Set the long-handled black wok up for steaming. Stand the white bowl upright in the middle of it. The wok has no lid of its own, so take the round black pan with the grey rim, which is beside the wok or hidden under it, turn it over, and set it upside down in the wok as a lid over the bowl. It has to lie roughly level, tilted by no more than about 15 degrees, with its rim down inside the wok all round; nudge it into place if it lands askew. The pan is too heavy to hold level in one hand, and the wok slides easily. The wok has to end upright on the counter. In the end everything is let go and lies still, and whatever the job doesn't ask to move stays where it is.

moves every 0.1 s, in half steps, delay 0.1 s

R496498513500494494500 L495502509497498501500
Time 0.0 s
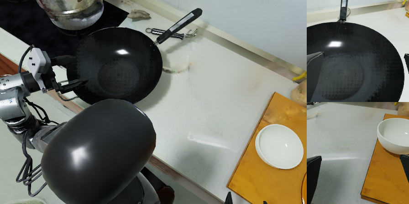C568 R557642241526528592596505472082e508644191 L451624326583526549552495415082e416643281

R489496526498490487500 L490502516
R476492558498476470495 L478506535492494504495
R468490582497466459495 L468508551491490508495
R460488600496458448493 L460512563489488509493e476462502
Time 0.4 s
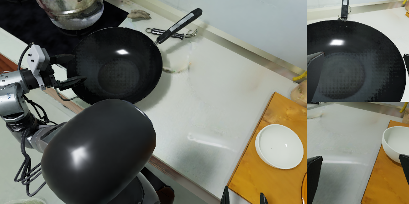C568 R554641249519525595598491483078e510645193 L448625330582529549553492416078e414641282

R455490607495456446495 L459514566489486509495e476458502
R453488609494456443493 L461510565487490506493
R452490611494456443495 L461506567490490505495
R450490610494454443493 L458510568489488507493
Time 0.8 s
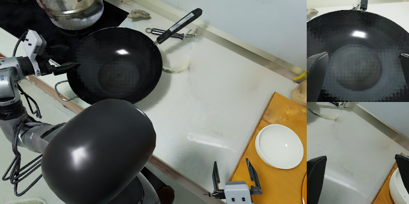C568 R548640267502524597591459508069e519648199 L441628342577538552560487421070e411634284

R450494610494454443500e587488542 L454514569487486506495
R454494607493456445494e592480554 L454512567489486509493
R454500607493456447500 L453512564487486508495
R456500606494456447493 L457512564489488509494
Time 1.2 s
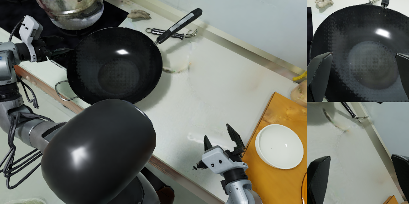C568 R541638286483529594565431532062e534645209 L434630353571546554567483427062e411626290

R457506602493458447495 L457514564487488508495
R456514593493458447494 L464520556487488508494
R455520584493458445500 L471522547487488508500
R452530573492456442495 L483532532487488508500
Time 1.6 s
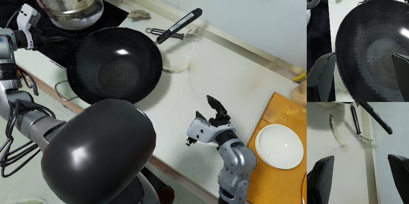C568 R534638303470538587529416547054e544640225 L428634363564554554572480434055e414619297

R452534566492456442500 L491532527489488509500
R450538561494456443495 L501534522489490507500
R451538559496456444500 L505528523489490507500e512482515
R453538558496456442495 L504532520487490508494e514482515
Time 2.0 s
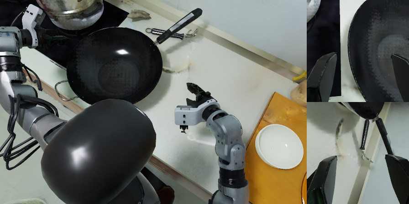C568 R527643314463553576486416552048e547634240 L426641367557561554578478442055e417617301

R452534560498456442500 L506528521489490509494
R453532558498456442495 L506530521489490507494
R457532559496458442500 L502534518489490509500
R461532554497460446495 L499534516486490510500
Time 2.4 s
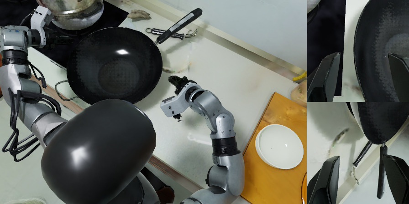C568 R518648325463567564445428543042e543626255 L428647370552567553582477448047e420616304

R468528552498464451500 L497532516488490511500
R481520538498474461500 L490526509490492511500
R490510528499484472500 L487522502490494511500
R499500516501492485500 L491510501496496507500
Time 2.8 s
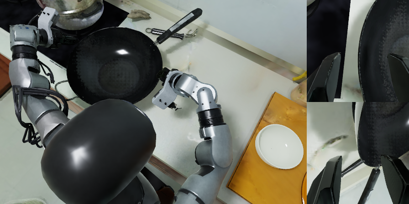C568 R514653332469577556423445532039e536618265 L428651373548572551585476453047e424616308

R501490511503496492500 L496500501
R501484509 L496496501
R497480508505498497500 L504488506
R499480510506500500500 L504486506
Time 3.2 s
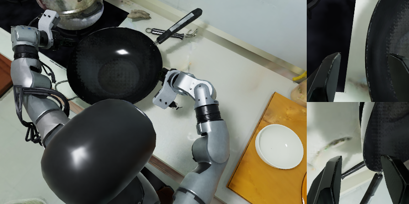C568 R514654333470578555421448532039e534617267 L427653372545574549586477455047e424616308

R497480509506500500500 L504488506
R497482508 L503490503
R498486506 L503492503
R501492503 L501494503
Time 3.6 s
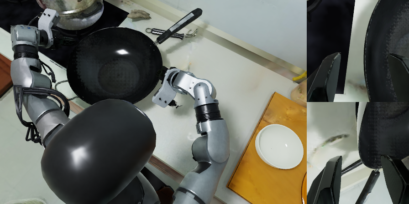C568 R513652334470577556421447530039e534616267 L427652372546573550586478454047e425616308

hold
hold
hold
hold
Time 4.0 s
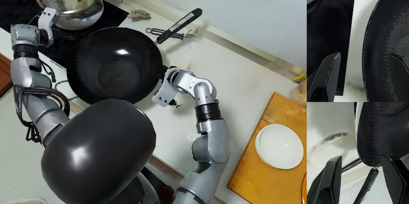C568 R514652334470577557421447531039e534616267 L427652373546573550586478454047e425616309

hold
R497506501 L502506501
R494512504 L504510501
R490524509500500500495 L509524505500500500494
R488540511499498497495 L518532508501502498494
R485548514499498497494 L522540510501502498493
R486552516 L516542508
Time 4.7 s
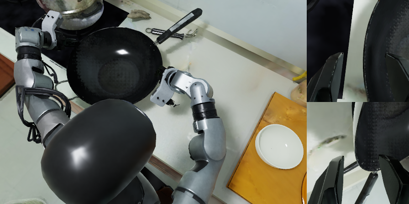C568 R511656336469576557421446529033e531617269 L429656374546573550586477454040e425618309

R487550515499500497495 L516544508499500502495
R493544515 L516536510
R497534509 L512526508
R496526507 L505522504
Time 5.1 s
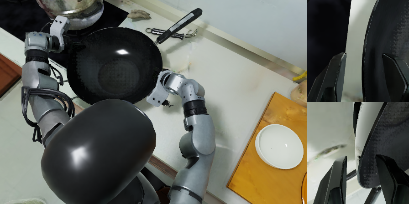C568 R508663338469576557421446530029e527618271 L432663375546573550586478454036e427622310

R503516503499502497471 L504512501500500500465
R504512501499500497471 L504506501500500500465
R503508499499500497486 L500504500500500500479
R501506498 L495506503501496504487
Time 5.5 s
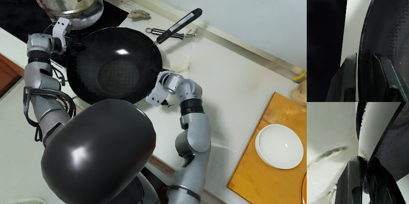C568 R508664339470577557421446530005e525618272 L433663374549572549584475452015e427622310

R499506497501498498495 L495506503501496504487
R499506497501498498495 L495506503501496504487
R499506497 L495506503
R499506497 L495506503
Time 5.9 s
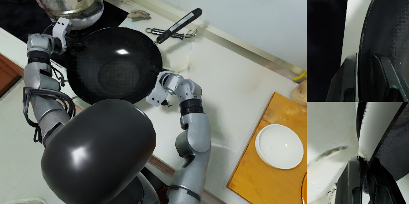C568 R508664339470576557421447530005e525618272 L433663375548572549585476453015e427623310

R499506497 L495506503
R499506497 L495506503
R499506496 L496506501
R499504496 L496506501
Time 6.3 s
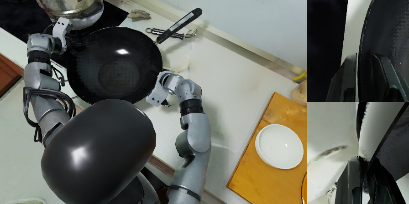C568 R508664339470576558421447529005e525619271 L433663375548572550585476453015e427623310

R499504497 L496506501
R499504497 L496506501
R501504498 L496506501
R501504498 L496506501
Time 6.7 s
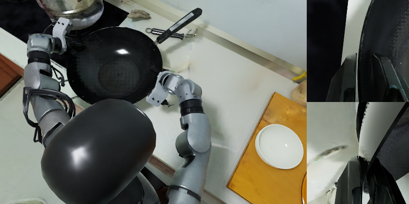C568 R508664339470576558421447529005e525619271 L433663375548572550585476453015e427623310

R501504498 L496506501
L496506501
L496506501
L497506501
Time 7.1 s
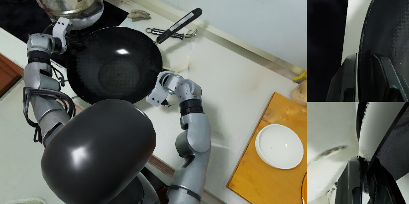C568 R508664339470576558421447529005e525619272 L433663375548572550585476453015e427623310

L497506501
L498506499
R499496497 L496500499
R499492497 L496496499
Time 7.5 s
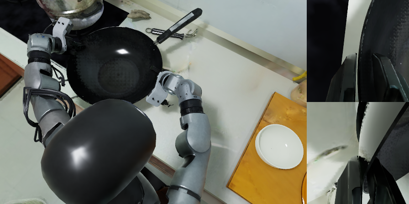C568 R508665339470576558421446529005e525619271 L433663375548572550585477453015e427622310

R499478497 L496484499
R501466498 L496472499
R499454502 L496460501
R501440509 L497444508
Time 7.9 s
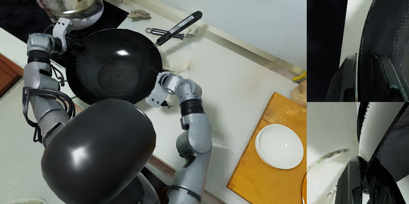C568 R508664337470579553420449531005e526618271 L433664373546575547586475455015e427622310

R503438516508502503496 L498438512508502501490
R503440516510502501496 L498444512511502499490
R504454514508502501496 L495462509508502501490
R503460516510502501496 L497470509508502501490
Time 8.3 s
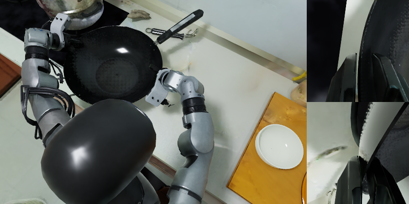C568 R508660337470579553420449532005e526617271 L433659373546575547586475455015e427619310

R505464516510502501496 L497470509508502501490
R503466516510502501496 L497472509509502499490
R503466516510502501496 L497472509509502499490
R503464516510502501496 L497472509511502499490
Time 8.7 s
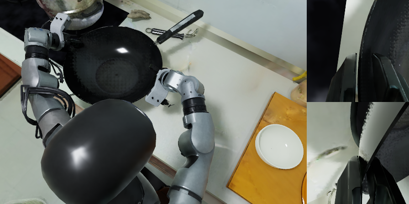C568 R508659337470579553420449531005e527616271 L433658374547575547586475455015e427619310

R506470515508502501496 L497478509508502501490
R504478512506502500496 L498486506
R504486508 L497496503
R501494504 L494504498
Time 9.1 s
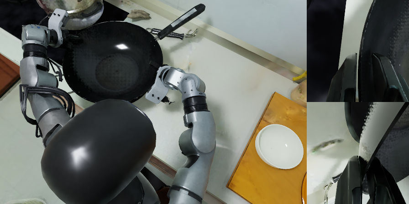C568 R508656338470578555420448530005e527615271 L434655375548573549585476453015e427618310

R501496504 L496502499
R503496505 L496502499
R503496505
R501498503
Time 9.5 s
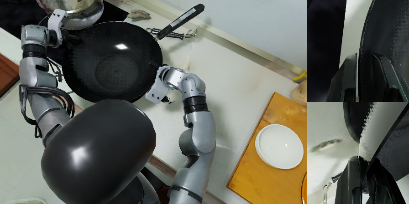C568 R508656338470577556420448530005e527615271 L433655375548573549585476453015e427618310

hold
hold
hold
hold
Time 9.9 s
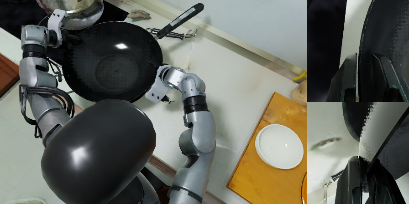C568 R508656339471577556420448530005e527615271 L433655375548573549585476453015e427618310

R506498496 L505496497
R511492491499502502496 L512492496
R529486476499504502496 L534484488500504500490
R546478465500506500496 L553476482
R558478452500506500496 L576474475503508499490
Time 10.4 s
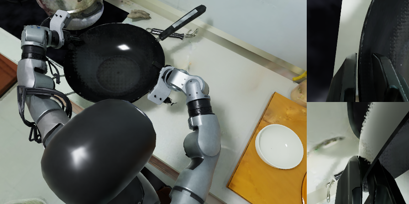C568 R512655335470577556421447531005e533617267 L438654372548574547584476452015e425619308

R578480444501510498496 L587474468504508499490
R582484437501512498496 L599480464505510497490
R584488431501512498496 L600484460503510499490
R584488431501512498496 L602486460503512499490
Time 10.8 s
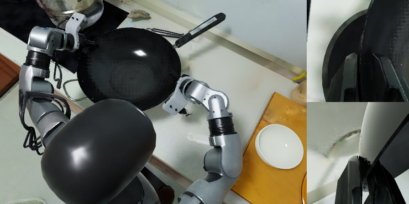C568 R526653324475577558424447537005e544620257 L454652365551574544581476447015e425624308

R576490431502510501496 L603484463504512499490
R579496429500514500496 L603492465503514499490
R576496431500516500496 L604494467503516499490
R575498432500518500496 L611496472503518499490
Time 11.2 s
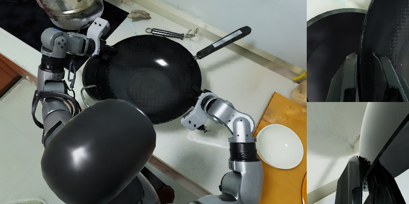C568 R541652311480577560427447543005e551621243 L472651359554574539576477440015e432630311

R575500432500518500496 L613498472503520499490
R573500434501518498496 L613504472501520498490
R571502433503518499496 L610504474501520498490
R563510439502516501496 L603510477501518498490e544496513
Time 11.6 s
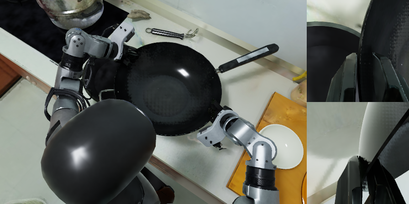C568 R554653299488578562433448553005e554621231 L491652354558574533568477431015e442632314

R561514444502516501496 L597516480501518496490e537492510
R553524455503516499496 L590528484499516496490
R550532458503516499496 L587532487501516496490
R549536462503516499496 L584536488501514496490
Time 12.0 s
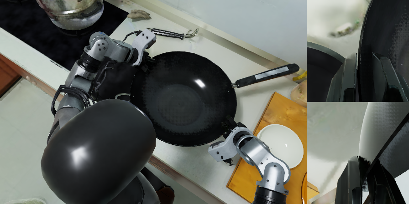C568 R562659289493578562438448559005e553621222 L506658350561575526561477424015e449632315

R548536463503514499496 L584532490504514495490
R548536465503514499496 L579532491504514495490
R542534468504514499496 L577528492504514495490
R536532474504510499496 L561524495506510496490
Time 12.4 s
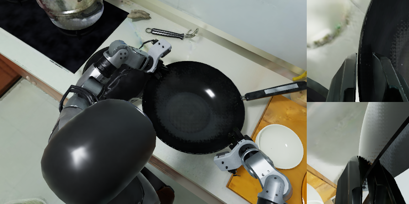C568 R569666283498578562443448564005e552623217 L517666348562575521555476420015e455634315

R530528480503508499496e492518491 L553520494504508495490
R521522488 L536514499506504496490
R513522492 L525512500503502497490
R512514496 L521502501506502496490
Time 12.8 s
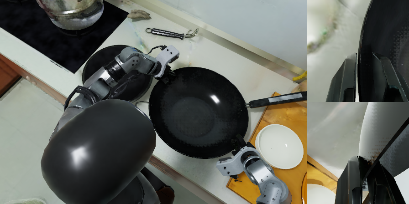C568 R573671280501578563444448565005e551625216 L523671347564574520553476419015e459635314

R506514494 L515504501
R503512492499502502524 L511502497503502499523
R501512492499502504524 L509502497500502500523
R496516486494500504517 L511500487496504499517
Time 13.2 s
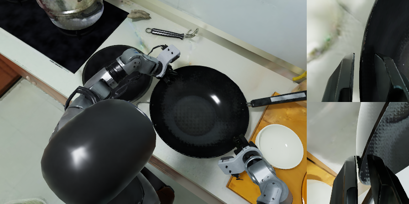C568 R574669282503574567444446563026e551625216 L522672351562574526557481420034e460635314

R492526480490500505500 L522498472491510495500
R492526480490500505500 L523496470491512495500
R492526480490500505500 L523498470491512495500
R491522484492500504500 L521496475494510494500
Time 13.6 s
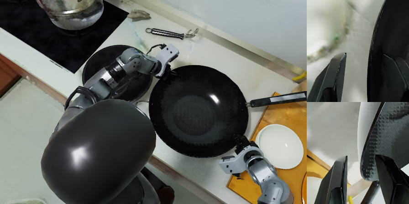C568 R574670281502576566444446564028e551625216 L522673350562575524556480419036e460635314

R493516489 L516494484497506495500
R495508496 L511494491
L508494494
L505496497
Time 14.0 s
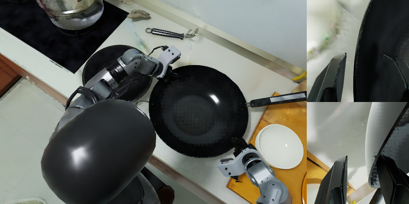C568 R574672280501577564445447565028e551626216 L524672348563574522554478418036e460636314

L503498499
hold
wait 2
R502492494 L496490499
R503482491 L492480499
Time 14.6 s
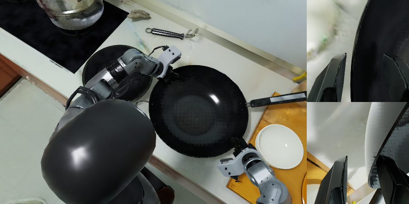C568 R573672280501577564445447565028e551625215 L524672348564574522553478418036e460635314

R505460479501502503512 L481460500499502502500
R510440472501504504512 L472446503501504503500
R517432470501512511513 L466444506506514508500
R516434476500520519507 L467454504508522515500
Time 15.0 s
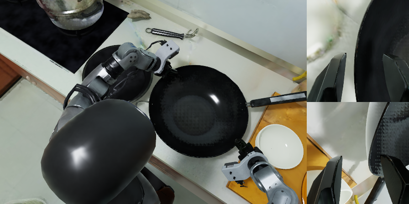C568 R575664275502578563448448567042e551621213 L520663349564574522551480416036e458630316

R527440482497536528508 L465472511514534526500
R532444487495548534505 L463490515520542534500
R534452488494554542506 L456504523524546542500
R534458486494558544500 L458506524526548542500
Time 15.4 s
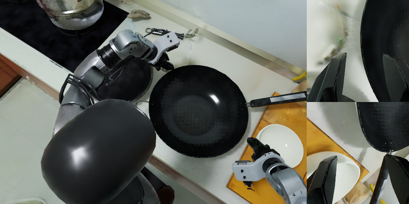C568 R579655272503581559475443578051e552616214 L517655351557581515529497404036e458620319

R536458487494560544507 L453512526527548545500
R537460485492560544505 L454508531528548543500
R532472486494560544500 L453514533528550541506
R530486485493560546500 L451518534528550541506
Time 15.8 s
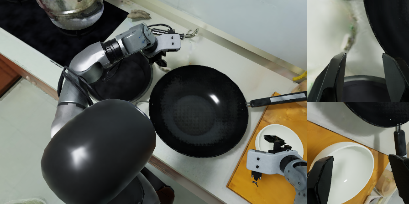C568 R584648270502584554517446583057e553614216 L512655354542590512496515401038e459613319

R521508488493560546500 L448528535528550541506
R518518491494560544500 L451530534529552539500
R513530487492560544492 L450534536529552539505
R510536489492558542492 L450532536530552537500
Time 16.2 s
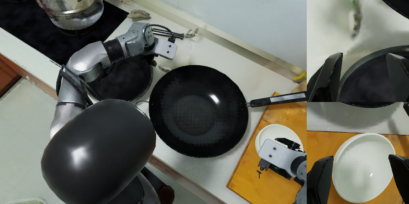C568 R585651268498587549558461572054e554615219 L505659358525595516460525412045e458612319

R510534491491554539491 L448536535529550539505
R510534491492552537495 L446536535529550539500
R510522491495540528500 L451534532528548537500
R509514492496528518500 L456530532525544534500
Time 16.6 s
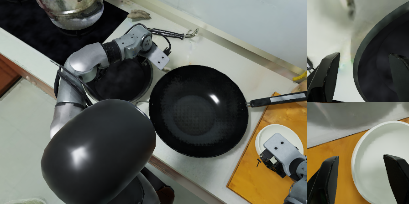C568 R585656268493588546583479552046e554616221 L498665362511596526429526434049e457613319

R506504496499514508500 L464522526519532525500
R504500499499506504500 L472516520513520517500
Re501486498 L480510515508510509500
R504498499e501486498 L486506510504502506500
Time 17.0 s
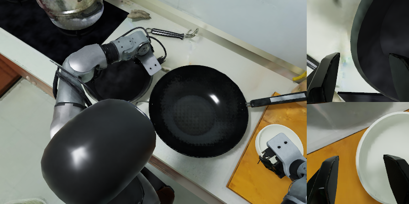C568 R585657268492589546586483548046e554617222 L494668364506595532416522450049e456613320

L490502509
R503500497 L490502509
R504496499 L490500509e496510501
R503496499 L489500509e494510500
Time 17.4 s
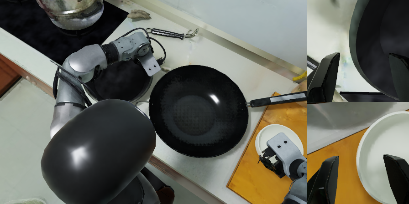C568 R585657267492589545586484548046e554616222 L494669364505594533416521450049e456614320

L496496507
L498496506
L497498503
hold
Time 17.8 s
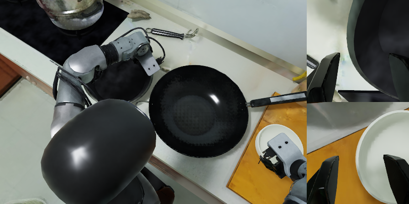C568 R585657267492589545587483547046e554615222 L493669365504594533416521449049e455615320

hold
hold
hold
hold
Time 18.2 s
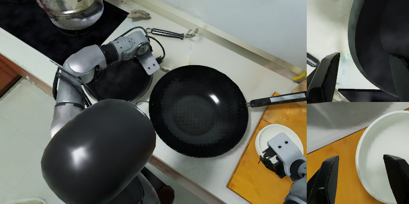C568 R585657267492589545587483547046e554615222 L493668365504594534417522449049e455615320

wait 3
R501512503
R501522504
R502546507
R502564507
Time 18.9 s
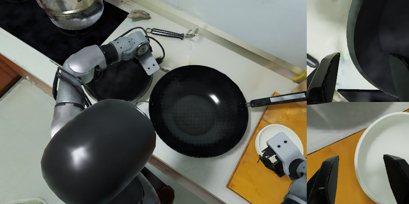C568 R585659269492588547587482547046e554617223 L493669365504594533417521449049e455615320

R499572508498500499492
R501566504498500499492
R502548501498500499494
R498536499
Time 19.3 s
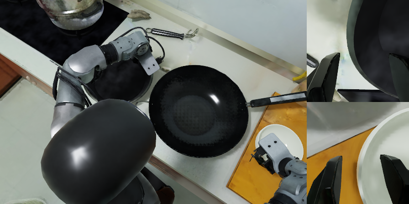C568 R585670270493588547587482547038e554621226 L493669365504594533417521449049e455615320

R499520497498500499463
R498512499498500499463
R497510497497500501478
R495510496497498503494
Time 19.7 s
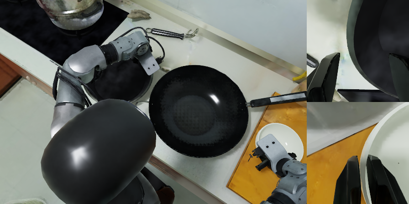C568 R586671271494588547587481546007e554622227 L493669365504594533417521449049e455615320

R495508496497498503494
R495508496497498503494
R492508497
R494508498
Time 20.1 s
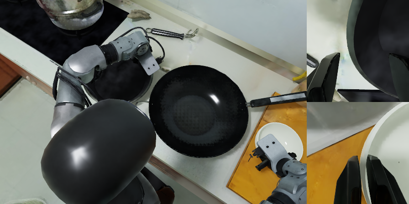C568 R586671271494588548587481546006e554622227 L493669365504594533417521449049e455615320

R494508498
R495508496
R495506496
R495506496
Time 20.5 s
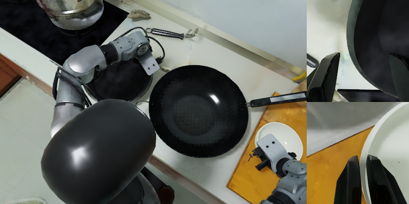C568 R586671271494588548586481547006e554622227 L493669365504594533417521449049e455615320

R495506496
R497506497
R497506497
R497506497
R497504497
R497504497
R496504499
R497504497
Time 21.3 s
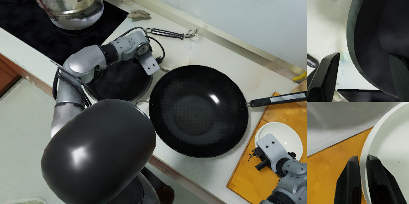C568 R586671271493588548586481547006e554622227 L493669365504594533417521449049e455615320

R497504497
R497504497
R499504497
R499504497
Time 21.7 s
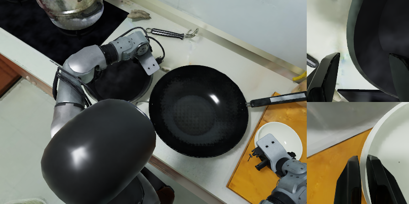C568 R586671271493588547586481547006e554622227 L493669365504594533417521449049e455615320

R499504496
R497492497
R496478499
R486444504
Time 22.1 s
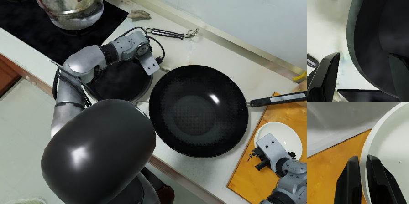C568 R585671270492589546586483548006e554621226 L493669365504594533417521449049e455615320

R482414509501498498494
R465394530508494496494
R450384549513490494494
R430398559513486492494
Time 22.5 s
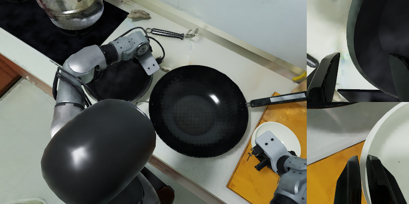C568 R578660271487591540585489552006e554617222 L493669365504594533417521449049e455615320

R413418564513482492494
R397444569513476494494
R394456570513474492494
R390474569513472494494
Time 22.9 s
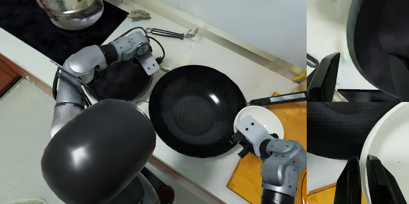C568 R559653280481590539576489563006e554614224 L493669365504594533417521449049e455615320

R394484566513472494494
R401506562513468494494
R411522559513464492494
R429540554511464491494
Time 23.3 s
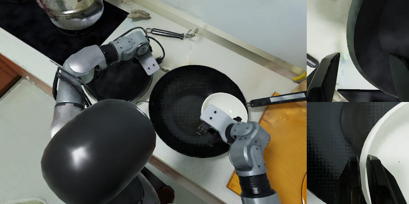C568 R539657287470589534562491578006e554618231 L493669365504594533417521449049e455615320

R442544552514466490494
R466532544514476490494
R483516537516484491494
R501498530515494492494
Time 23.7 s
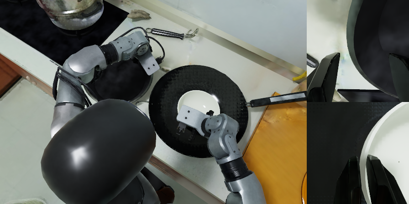C568 R529667291466590529547489588006e552624238 L493669365504594533417521449049e455615320

R506486527515498494494
R511478525515500494494
R511476525514500496494
R511476525514500496494
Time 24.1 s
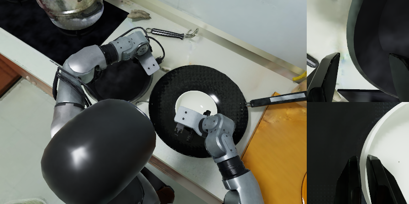C568 R529668292466590529545489589006e552625239 L493669365504594533417521449049e455615320

R511476523514502496494
R508478520512502496494
R506482515508500496494
R504490508
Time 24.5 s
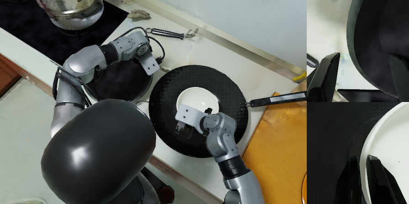C568 R530666294467589533545484588006e552624239 L493669365504594533417521449049e455615320

R503496503
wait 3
R501508498
R503516497
R504534495
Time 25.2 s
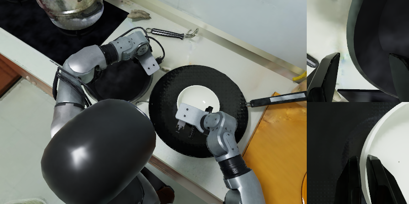C568 R530666295468588534545483588006e552624239 L493669365504594533417521449049e455615320

R504548493
R502550494
R499544496
R496530499
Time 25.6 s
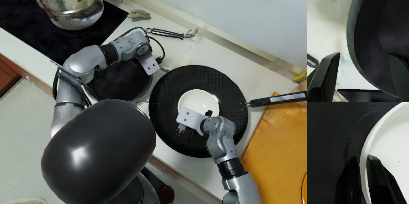C568 R531674294468589534545483587006e551627238 L493669365504594533417521449049e455615320

R497522497
R494514498499500502528
R494510498499500502528
R494508494497500501521
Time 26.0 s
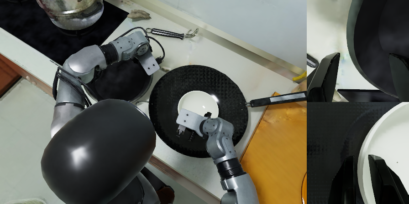C568 R532675295469588535545481587030e551628237 L493669365504594533417521449049e455615320

R494510492
R492510491
R494510492
R494508494
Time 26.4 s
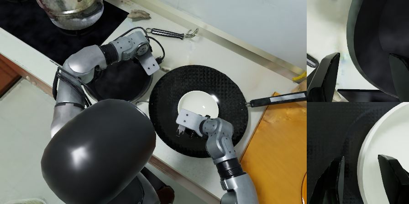C568 R532676294469588535545481587034e551628237 L493669365504594533417521449049e455615320

R496506494
R495504496
R497502497
hold
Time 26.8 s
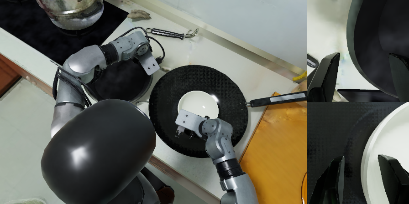C568 R531676294469588534545482587034e551628237 L493669365504594533417521449049e455615319

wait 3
R501488498 L501512503500500500507
R503476499 L503524505500498500507
R515452494501506503500 L504544514501496498510
R526434492504512506500 L502558520501494498507
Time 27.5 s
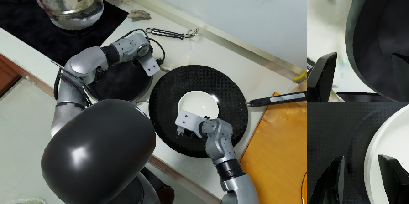C568 R532673293468589534546483587034e551627235 L494673365504594533417521448058e458618319

R546430482508524513500 L499558523
R560434478515534520500 L494552525
R584446469517548525494 L496536520
R590448471522552529494 L490522518
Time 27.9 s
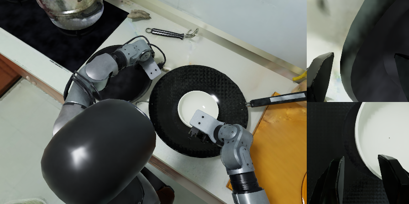C568 R541664287468584543563485576032e553623227 L495683368504595532418522447062e464623318

R601450470524556529494 L492508512502498501460
R604448472527558528500 L491502508501498503460
R609448471525560527495 L495502503501500503460
R609448469525560527500 L499500504502500501460
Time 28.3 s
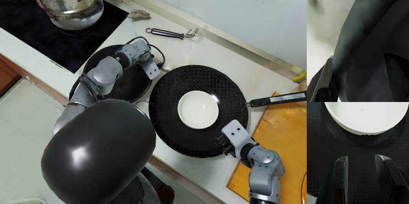C568 R557659281472573562587492548025e552622216 L494684369503595532418521446042e467625316

R604464478525560527494e492512480 L499500504502500501460
R597482486523560527495e492524493 L499500504502500501460
R582510508520560528489
R573532520516560527491
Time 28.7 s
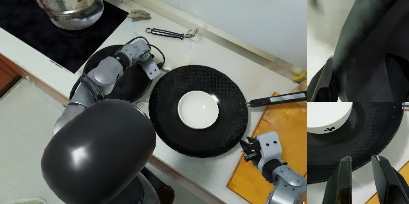C568 R572656280486561578599504515015e550625214 L494684369503595532418521446041e467626316

R555550531515554524491
R548554533514548522495
R536540525510536514493
R530526517506526508500
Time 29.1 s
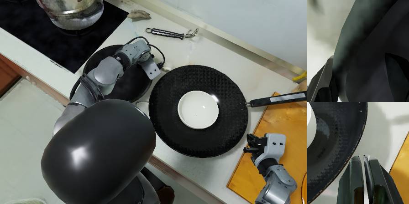C568 R578666287501553585597519487000e549632218 L494684369503595532418521446041e467626316

R519508506503514503500
R512500502502508501500
R506496500
R504496501
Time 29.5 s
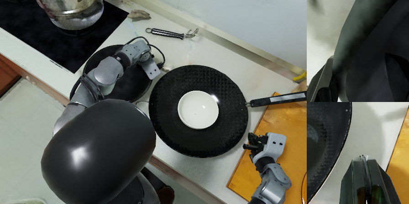C568 R580668288505553585596520482000e548634220 L494684369503595532418521446041e467626316

R502496501
hold
hold
hold
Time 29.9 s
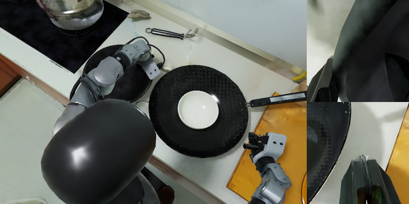C568 R580667288505552585596520482000e548634220 L494684369503595532418521446041e466625317

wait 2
L494488498503502499490
L490474492503506499490
L489448477501514498490
L489424465499520496462
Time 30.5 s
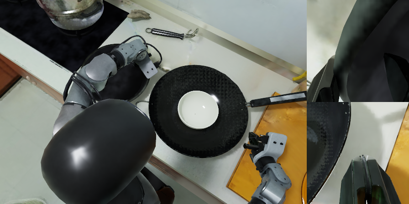C568 R580667288505552585596520481000e548634220 L490681368503594533417521448037e458621318

L479402463502522494464
L480398458502524494469
L486396455502526494473
L488394454500528494477
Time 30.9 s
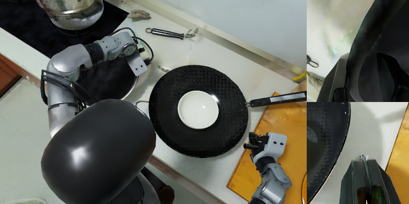C568 R580667288505552585596520481000e548634220 L483664363508594533413523457021e443611317

L491392457501530490480
L496392463503528486483
L518386472506528475487
L538382481510528465490
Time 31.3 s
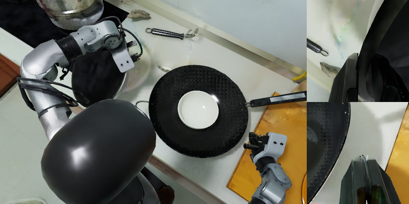C568 R580667288506552585596520481000e548634220 L478647357516593533409527469009e434604313

L563378489511528453492
L569376496512526445494
L564372492511524442493e502500501
L563366483512524441494e501502503
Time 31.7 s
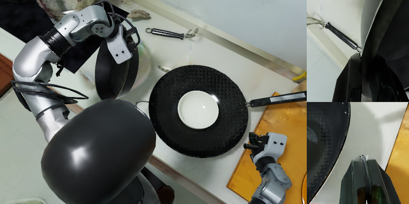C568 R580667288506552585596520481000e548634220 L487630356544583533416551483008e432602312

L563356464508528437494
L556348451509528436494
L549352441505530434494
L545354435505530436494
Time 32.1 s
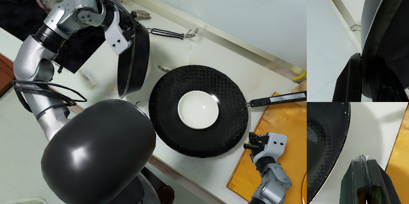C568 R580667288505552585596520481000e548634220 L496612351571565526434575493008e432602312

L549366428503532435494
L553376425501532433494
L565414419498534432494
L574446417493532434494
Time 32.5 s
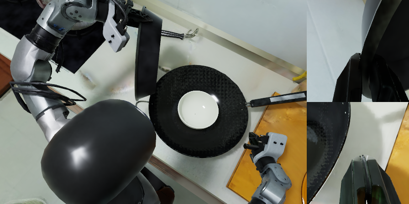C568 R580667288506552585596520481000e548634220 L504597341591539512460592500008e431603311

L584478412490532435494
L591490410488532435494
L593496413487530432494e533548528
L588496414486530434494e552566534
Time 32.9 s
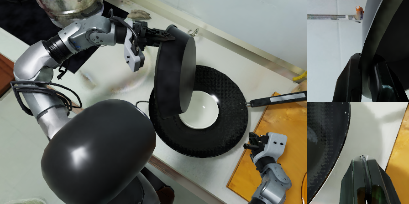C568 R580667288506552585596520481000e548634220 L520605328599512493488599493008e433608313

L572492429491526434494
L558482441495524433494
L529500478493518441494
L509530497491518453494
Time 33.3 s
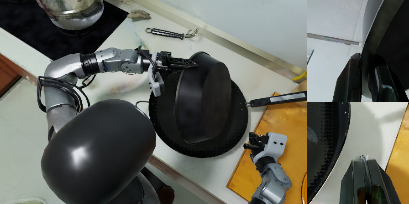C568 R580667288506552585596520481000e548634220 L532614318596483480514598484008e443621317

L489544513492518461494
L482538523491516463494
L481510519492514466494
L482490515491510470493
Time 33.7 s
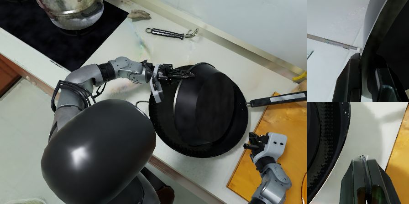C568 R580667288506552585596520481000e548634220 L531630321592473474522595479008e451631316

L487468508494506475493
L493456502494504479493
L498452499496502482493
L499450497496502482493
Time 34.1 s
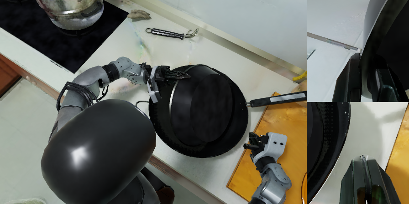C568 R580667288506552585596520481000e548634220 L530632322591469473525594477008e454633316

L498450499496502482493
L498450499496502482493
L497454501495502484493
L498460499497502484493
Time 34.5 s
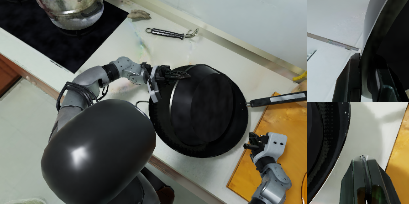C568 R580667288506552585596520481000e548634220 L530630322590467473527593477008e454632316

L498474499497502489493
L500490500
hold
hold
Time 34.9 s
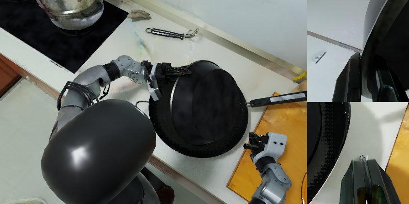C568 R580667288506552585596520481000e548634220 L530626322588461472532591475008e454632316

hold
hold
hold
hold
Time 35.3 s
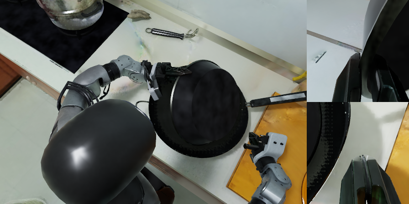C568 R580667288506552585596520481000e548634220 L530626322588461472532591475008e455632316

hold
R495502503 L501506498
R490504505 L503510499
R479508512 L505520497497500497493
R470510520 L505528497496500494493
R470510520 L505530497496500494493
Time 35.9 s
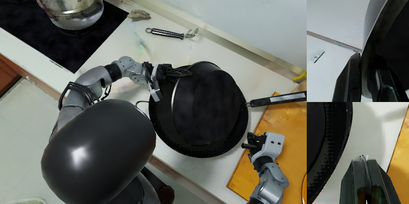C568 R578669289506553585596520481000e548635220 L531629321587460473534591474008e457633315

R475506517 L503536497497500497493
R485504512 L503530497
R491502508 L501520498
R492502506 L499514497
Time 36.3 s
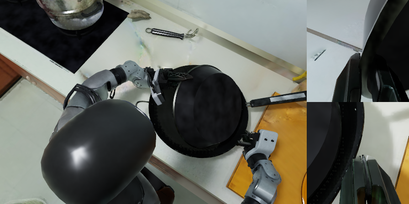C568 R576669291507553585596519480000e547636219 L531632321586457474537589473008e460635314

R492502506 L499512496
R492502506 L500510494
R492502506 L502510494
R492500506 L502510494
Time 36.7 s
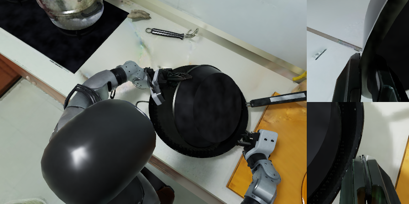C568 R576670291507553585596519480000e547636219 L531633322586456474537589473008e460635314

R492500504 L502510494
R492500504 L502510494
R492500504 L502508494
R492500504 L502508494
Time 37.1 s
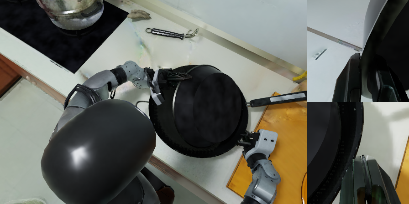C568 R576670291507553585596519480000e547636220 L531633322586456474537589473008e460635314

R492500504 L502508494
R492500504 L502508494
R495500503 L502508494
R495500503 L501506496
R495500503 L501506496
R495500503 L501506496
R495500503 L501506498
R495500503 L501506498
R495500503 L501506498
R495500503 L501506498
R495500503 L501506498
R495500503 L501506498
R495500503 L501504498
R495500503 L500504500
R495500503 L501504498
R495500503 L497510501501500504504
R495500503 L495516503504500508500
R495500503 L487530506511500518500
R495500503 L481544513518500527500
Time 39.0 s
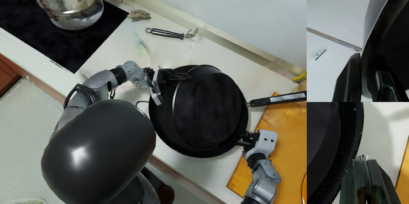C568 R576670291507553585596519480000e547636220 L530633322587458474536590474008e459634315

R495500503 L478552514522500535500
R497498503 L478556516525500538500
L473568518527498545500
R504496501 L474568514528500547504
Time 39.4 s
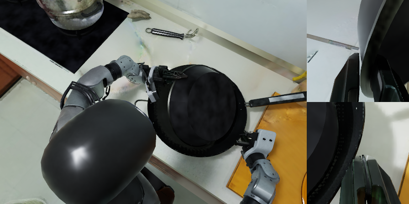C568 R574670291505553585596521482000e547636220 L527637324591472470524596484012e457632316

R504496499 L472570514528500549504
R504496499 L473574518530500550504
R504496499 L471576522530498550504
R504498499 L469582523533496553504
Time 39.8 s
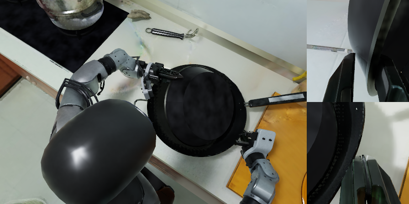C568 R574670291505553585596520481000e547636220 L525640325593491465508600496020e453628317

R504498499 L466586525532494555504
R504498499 L468584525532494555504
L471578522531496553504
L470578520530496554504
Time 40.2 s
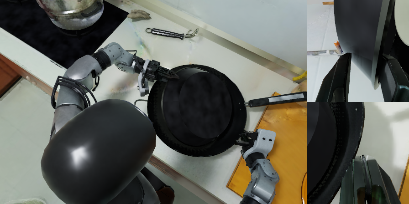C568 R575670291506553585596520481000e547636220 L522646328593516468487599511028e450624318

L469574517528498554504
L468570513527498551504
L471560511525500546506
L477548507522500541500
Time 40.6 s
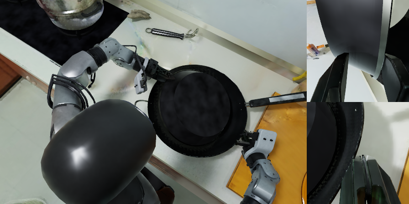C568 R575670291506553585596520480000e547636220 L517656331585546475461588526032e448621318

L484532503518500534508
R496500501 L494510500516502522500
R496500501 L501496503513500517514
L500500500500500500500
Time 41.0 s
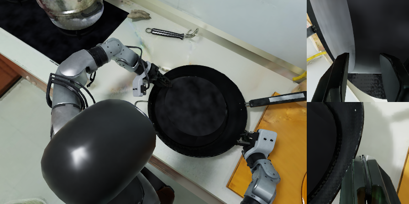C568 R575670291506553585596520481000e547636220 L516661329573564476446575538036e448620319

L500500500500500500496
L497500508502498501491
L496498511504496501495
L492498525507490504500
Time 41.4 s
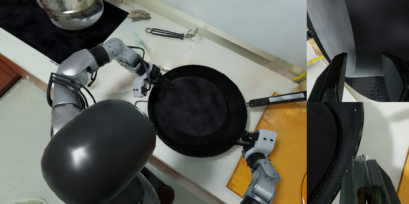C568 R575670291506553585596520481000e547636220 L516661327572564475446575539035e449619319

L487498538512486508500
L483500545516482514500
L482498549518482515500
L486496535511486510500
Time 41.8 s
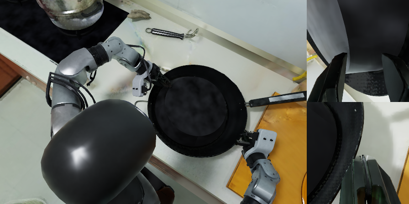C568 R575669291506553585596520481000e547636220 L515661330568571482440568542035e448618319

L491496527507488504500
L494498523504490499500
L494496523503490499500
L494498523503492499500
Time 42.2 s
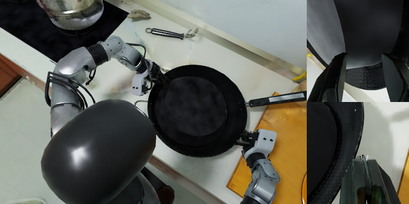C568 R575669291506553585596520481000e547636220 L514661331566573484438566542035e448617319

L493498521503492499500
L494498517503494499500
L497498509
L500500506
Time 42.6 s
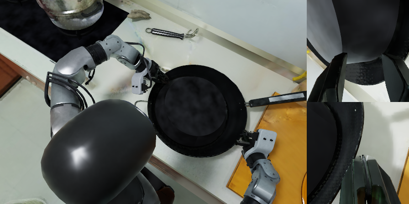C568 R575669291506553585596520481000e547636220 L514661333567573486437566541035e447617319

L499500504
hold
hold
hold
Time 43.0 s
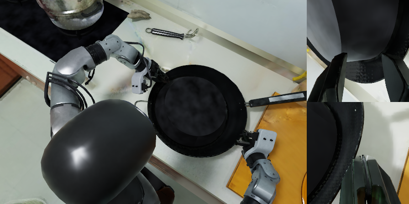C568 R575669291506553585596520481000e547636219 L514661333567573487437566541035e447617319

hold
R504496495 L496490501
R508492488 L491478501
R522480473 L478446503500500500507
R534472461 L470418501498502499507
R546468452499506497500 L465400497498502499533
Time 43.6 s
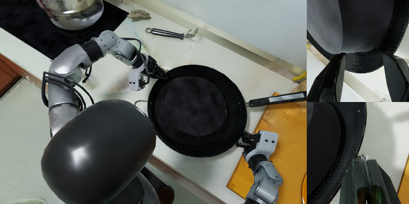C568 R575666289502551586596522485000e548634218 L510653336567573490436565541040e445613318

R549472447497508497500 L464398494496504499530
R542478455497508497500 L470424496496502501527
R537486464497508497500 L479446495494504500513
R529494478499508497500 L489476494496502501507
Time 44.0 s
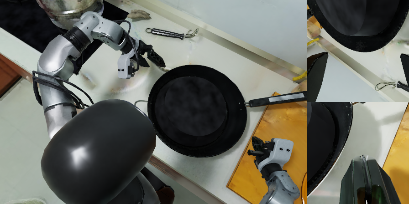C568 R580661283502551586596522485000e549631215 L505638336567573488437565541079e442607317

R525500483497510497500 L495490496
R521500488497510497500 L499500496
R519502487497508497500 L501500496
R519502487495508496500 L501500496
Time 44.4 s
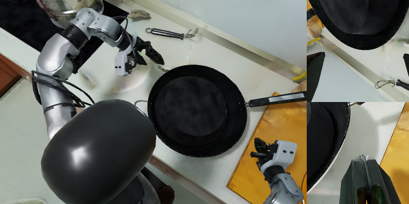C568 R581661282502550586596522485000e549631215 L504637336568573488437566541080e442606317

R519504487495508496500 L501500496
R516504489497508497500 L501500496
R511504491496506499500
R506502496
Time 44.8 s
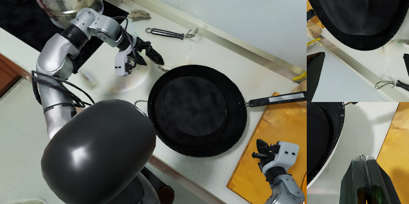C568 R583661281505551586596521481000e549630215 L504637336568573488437566541080e442606317

hold
hold
hold
hold
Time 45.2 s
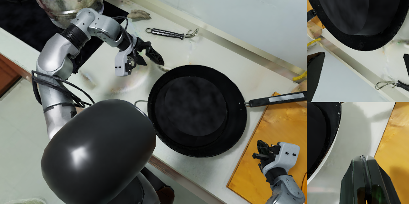C568 R583662280506552585596521480000e549630214 L504637336568573487437566541080e442606317

hold
hold
hold
hold
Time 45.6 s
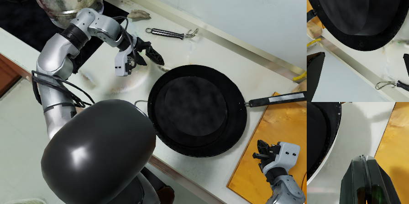C568 R583661280506552585596521480000e549630215 L504637336568573487437566541080e442606317

hold
hold
hold
hold
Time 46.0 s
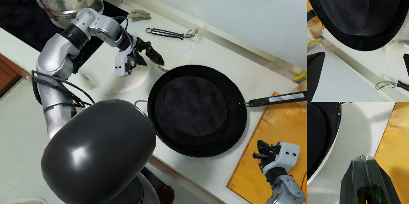C568 R583661281506552585596521480000e549630215 L504637336568573487437566541080e442606317

hold
hold
hold
hold
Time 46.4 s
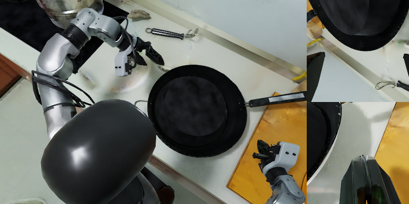C568 R583661281506552585596521481000e549630215 L504637336568573487437566541080e442606317

done
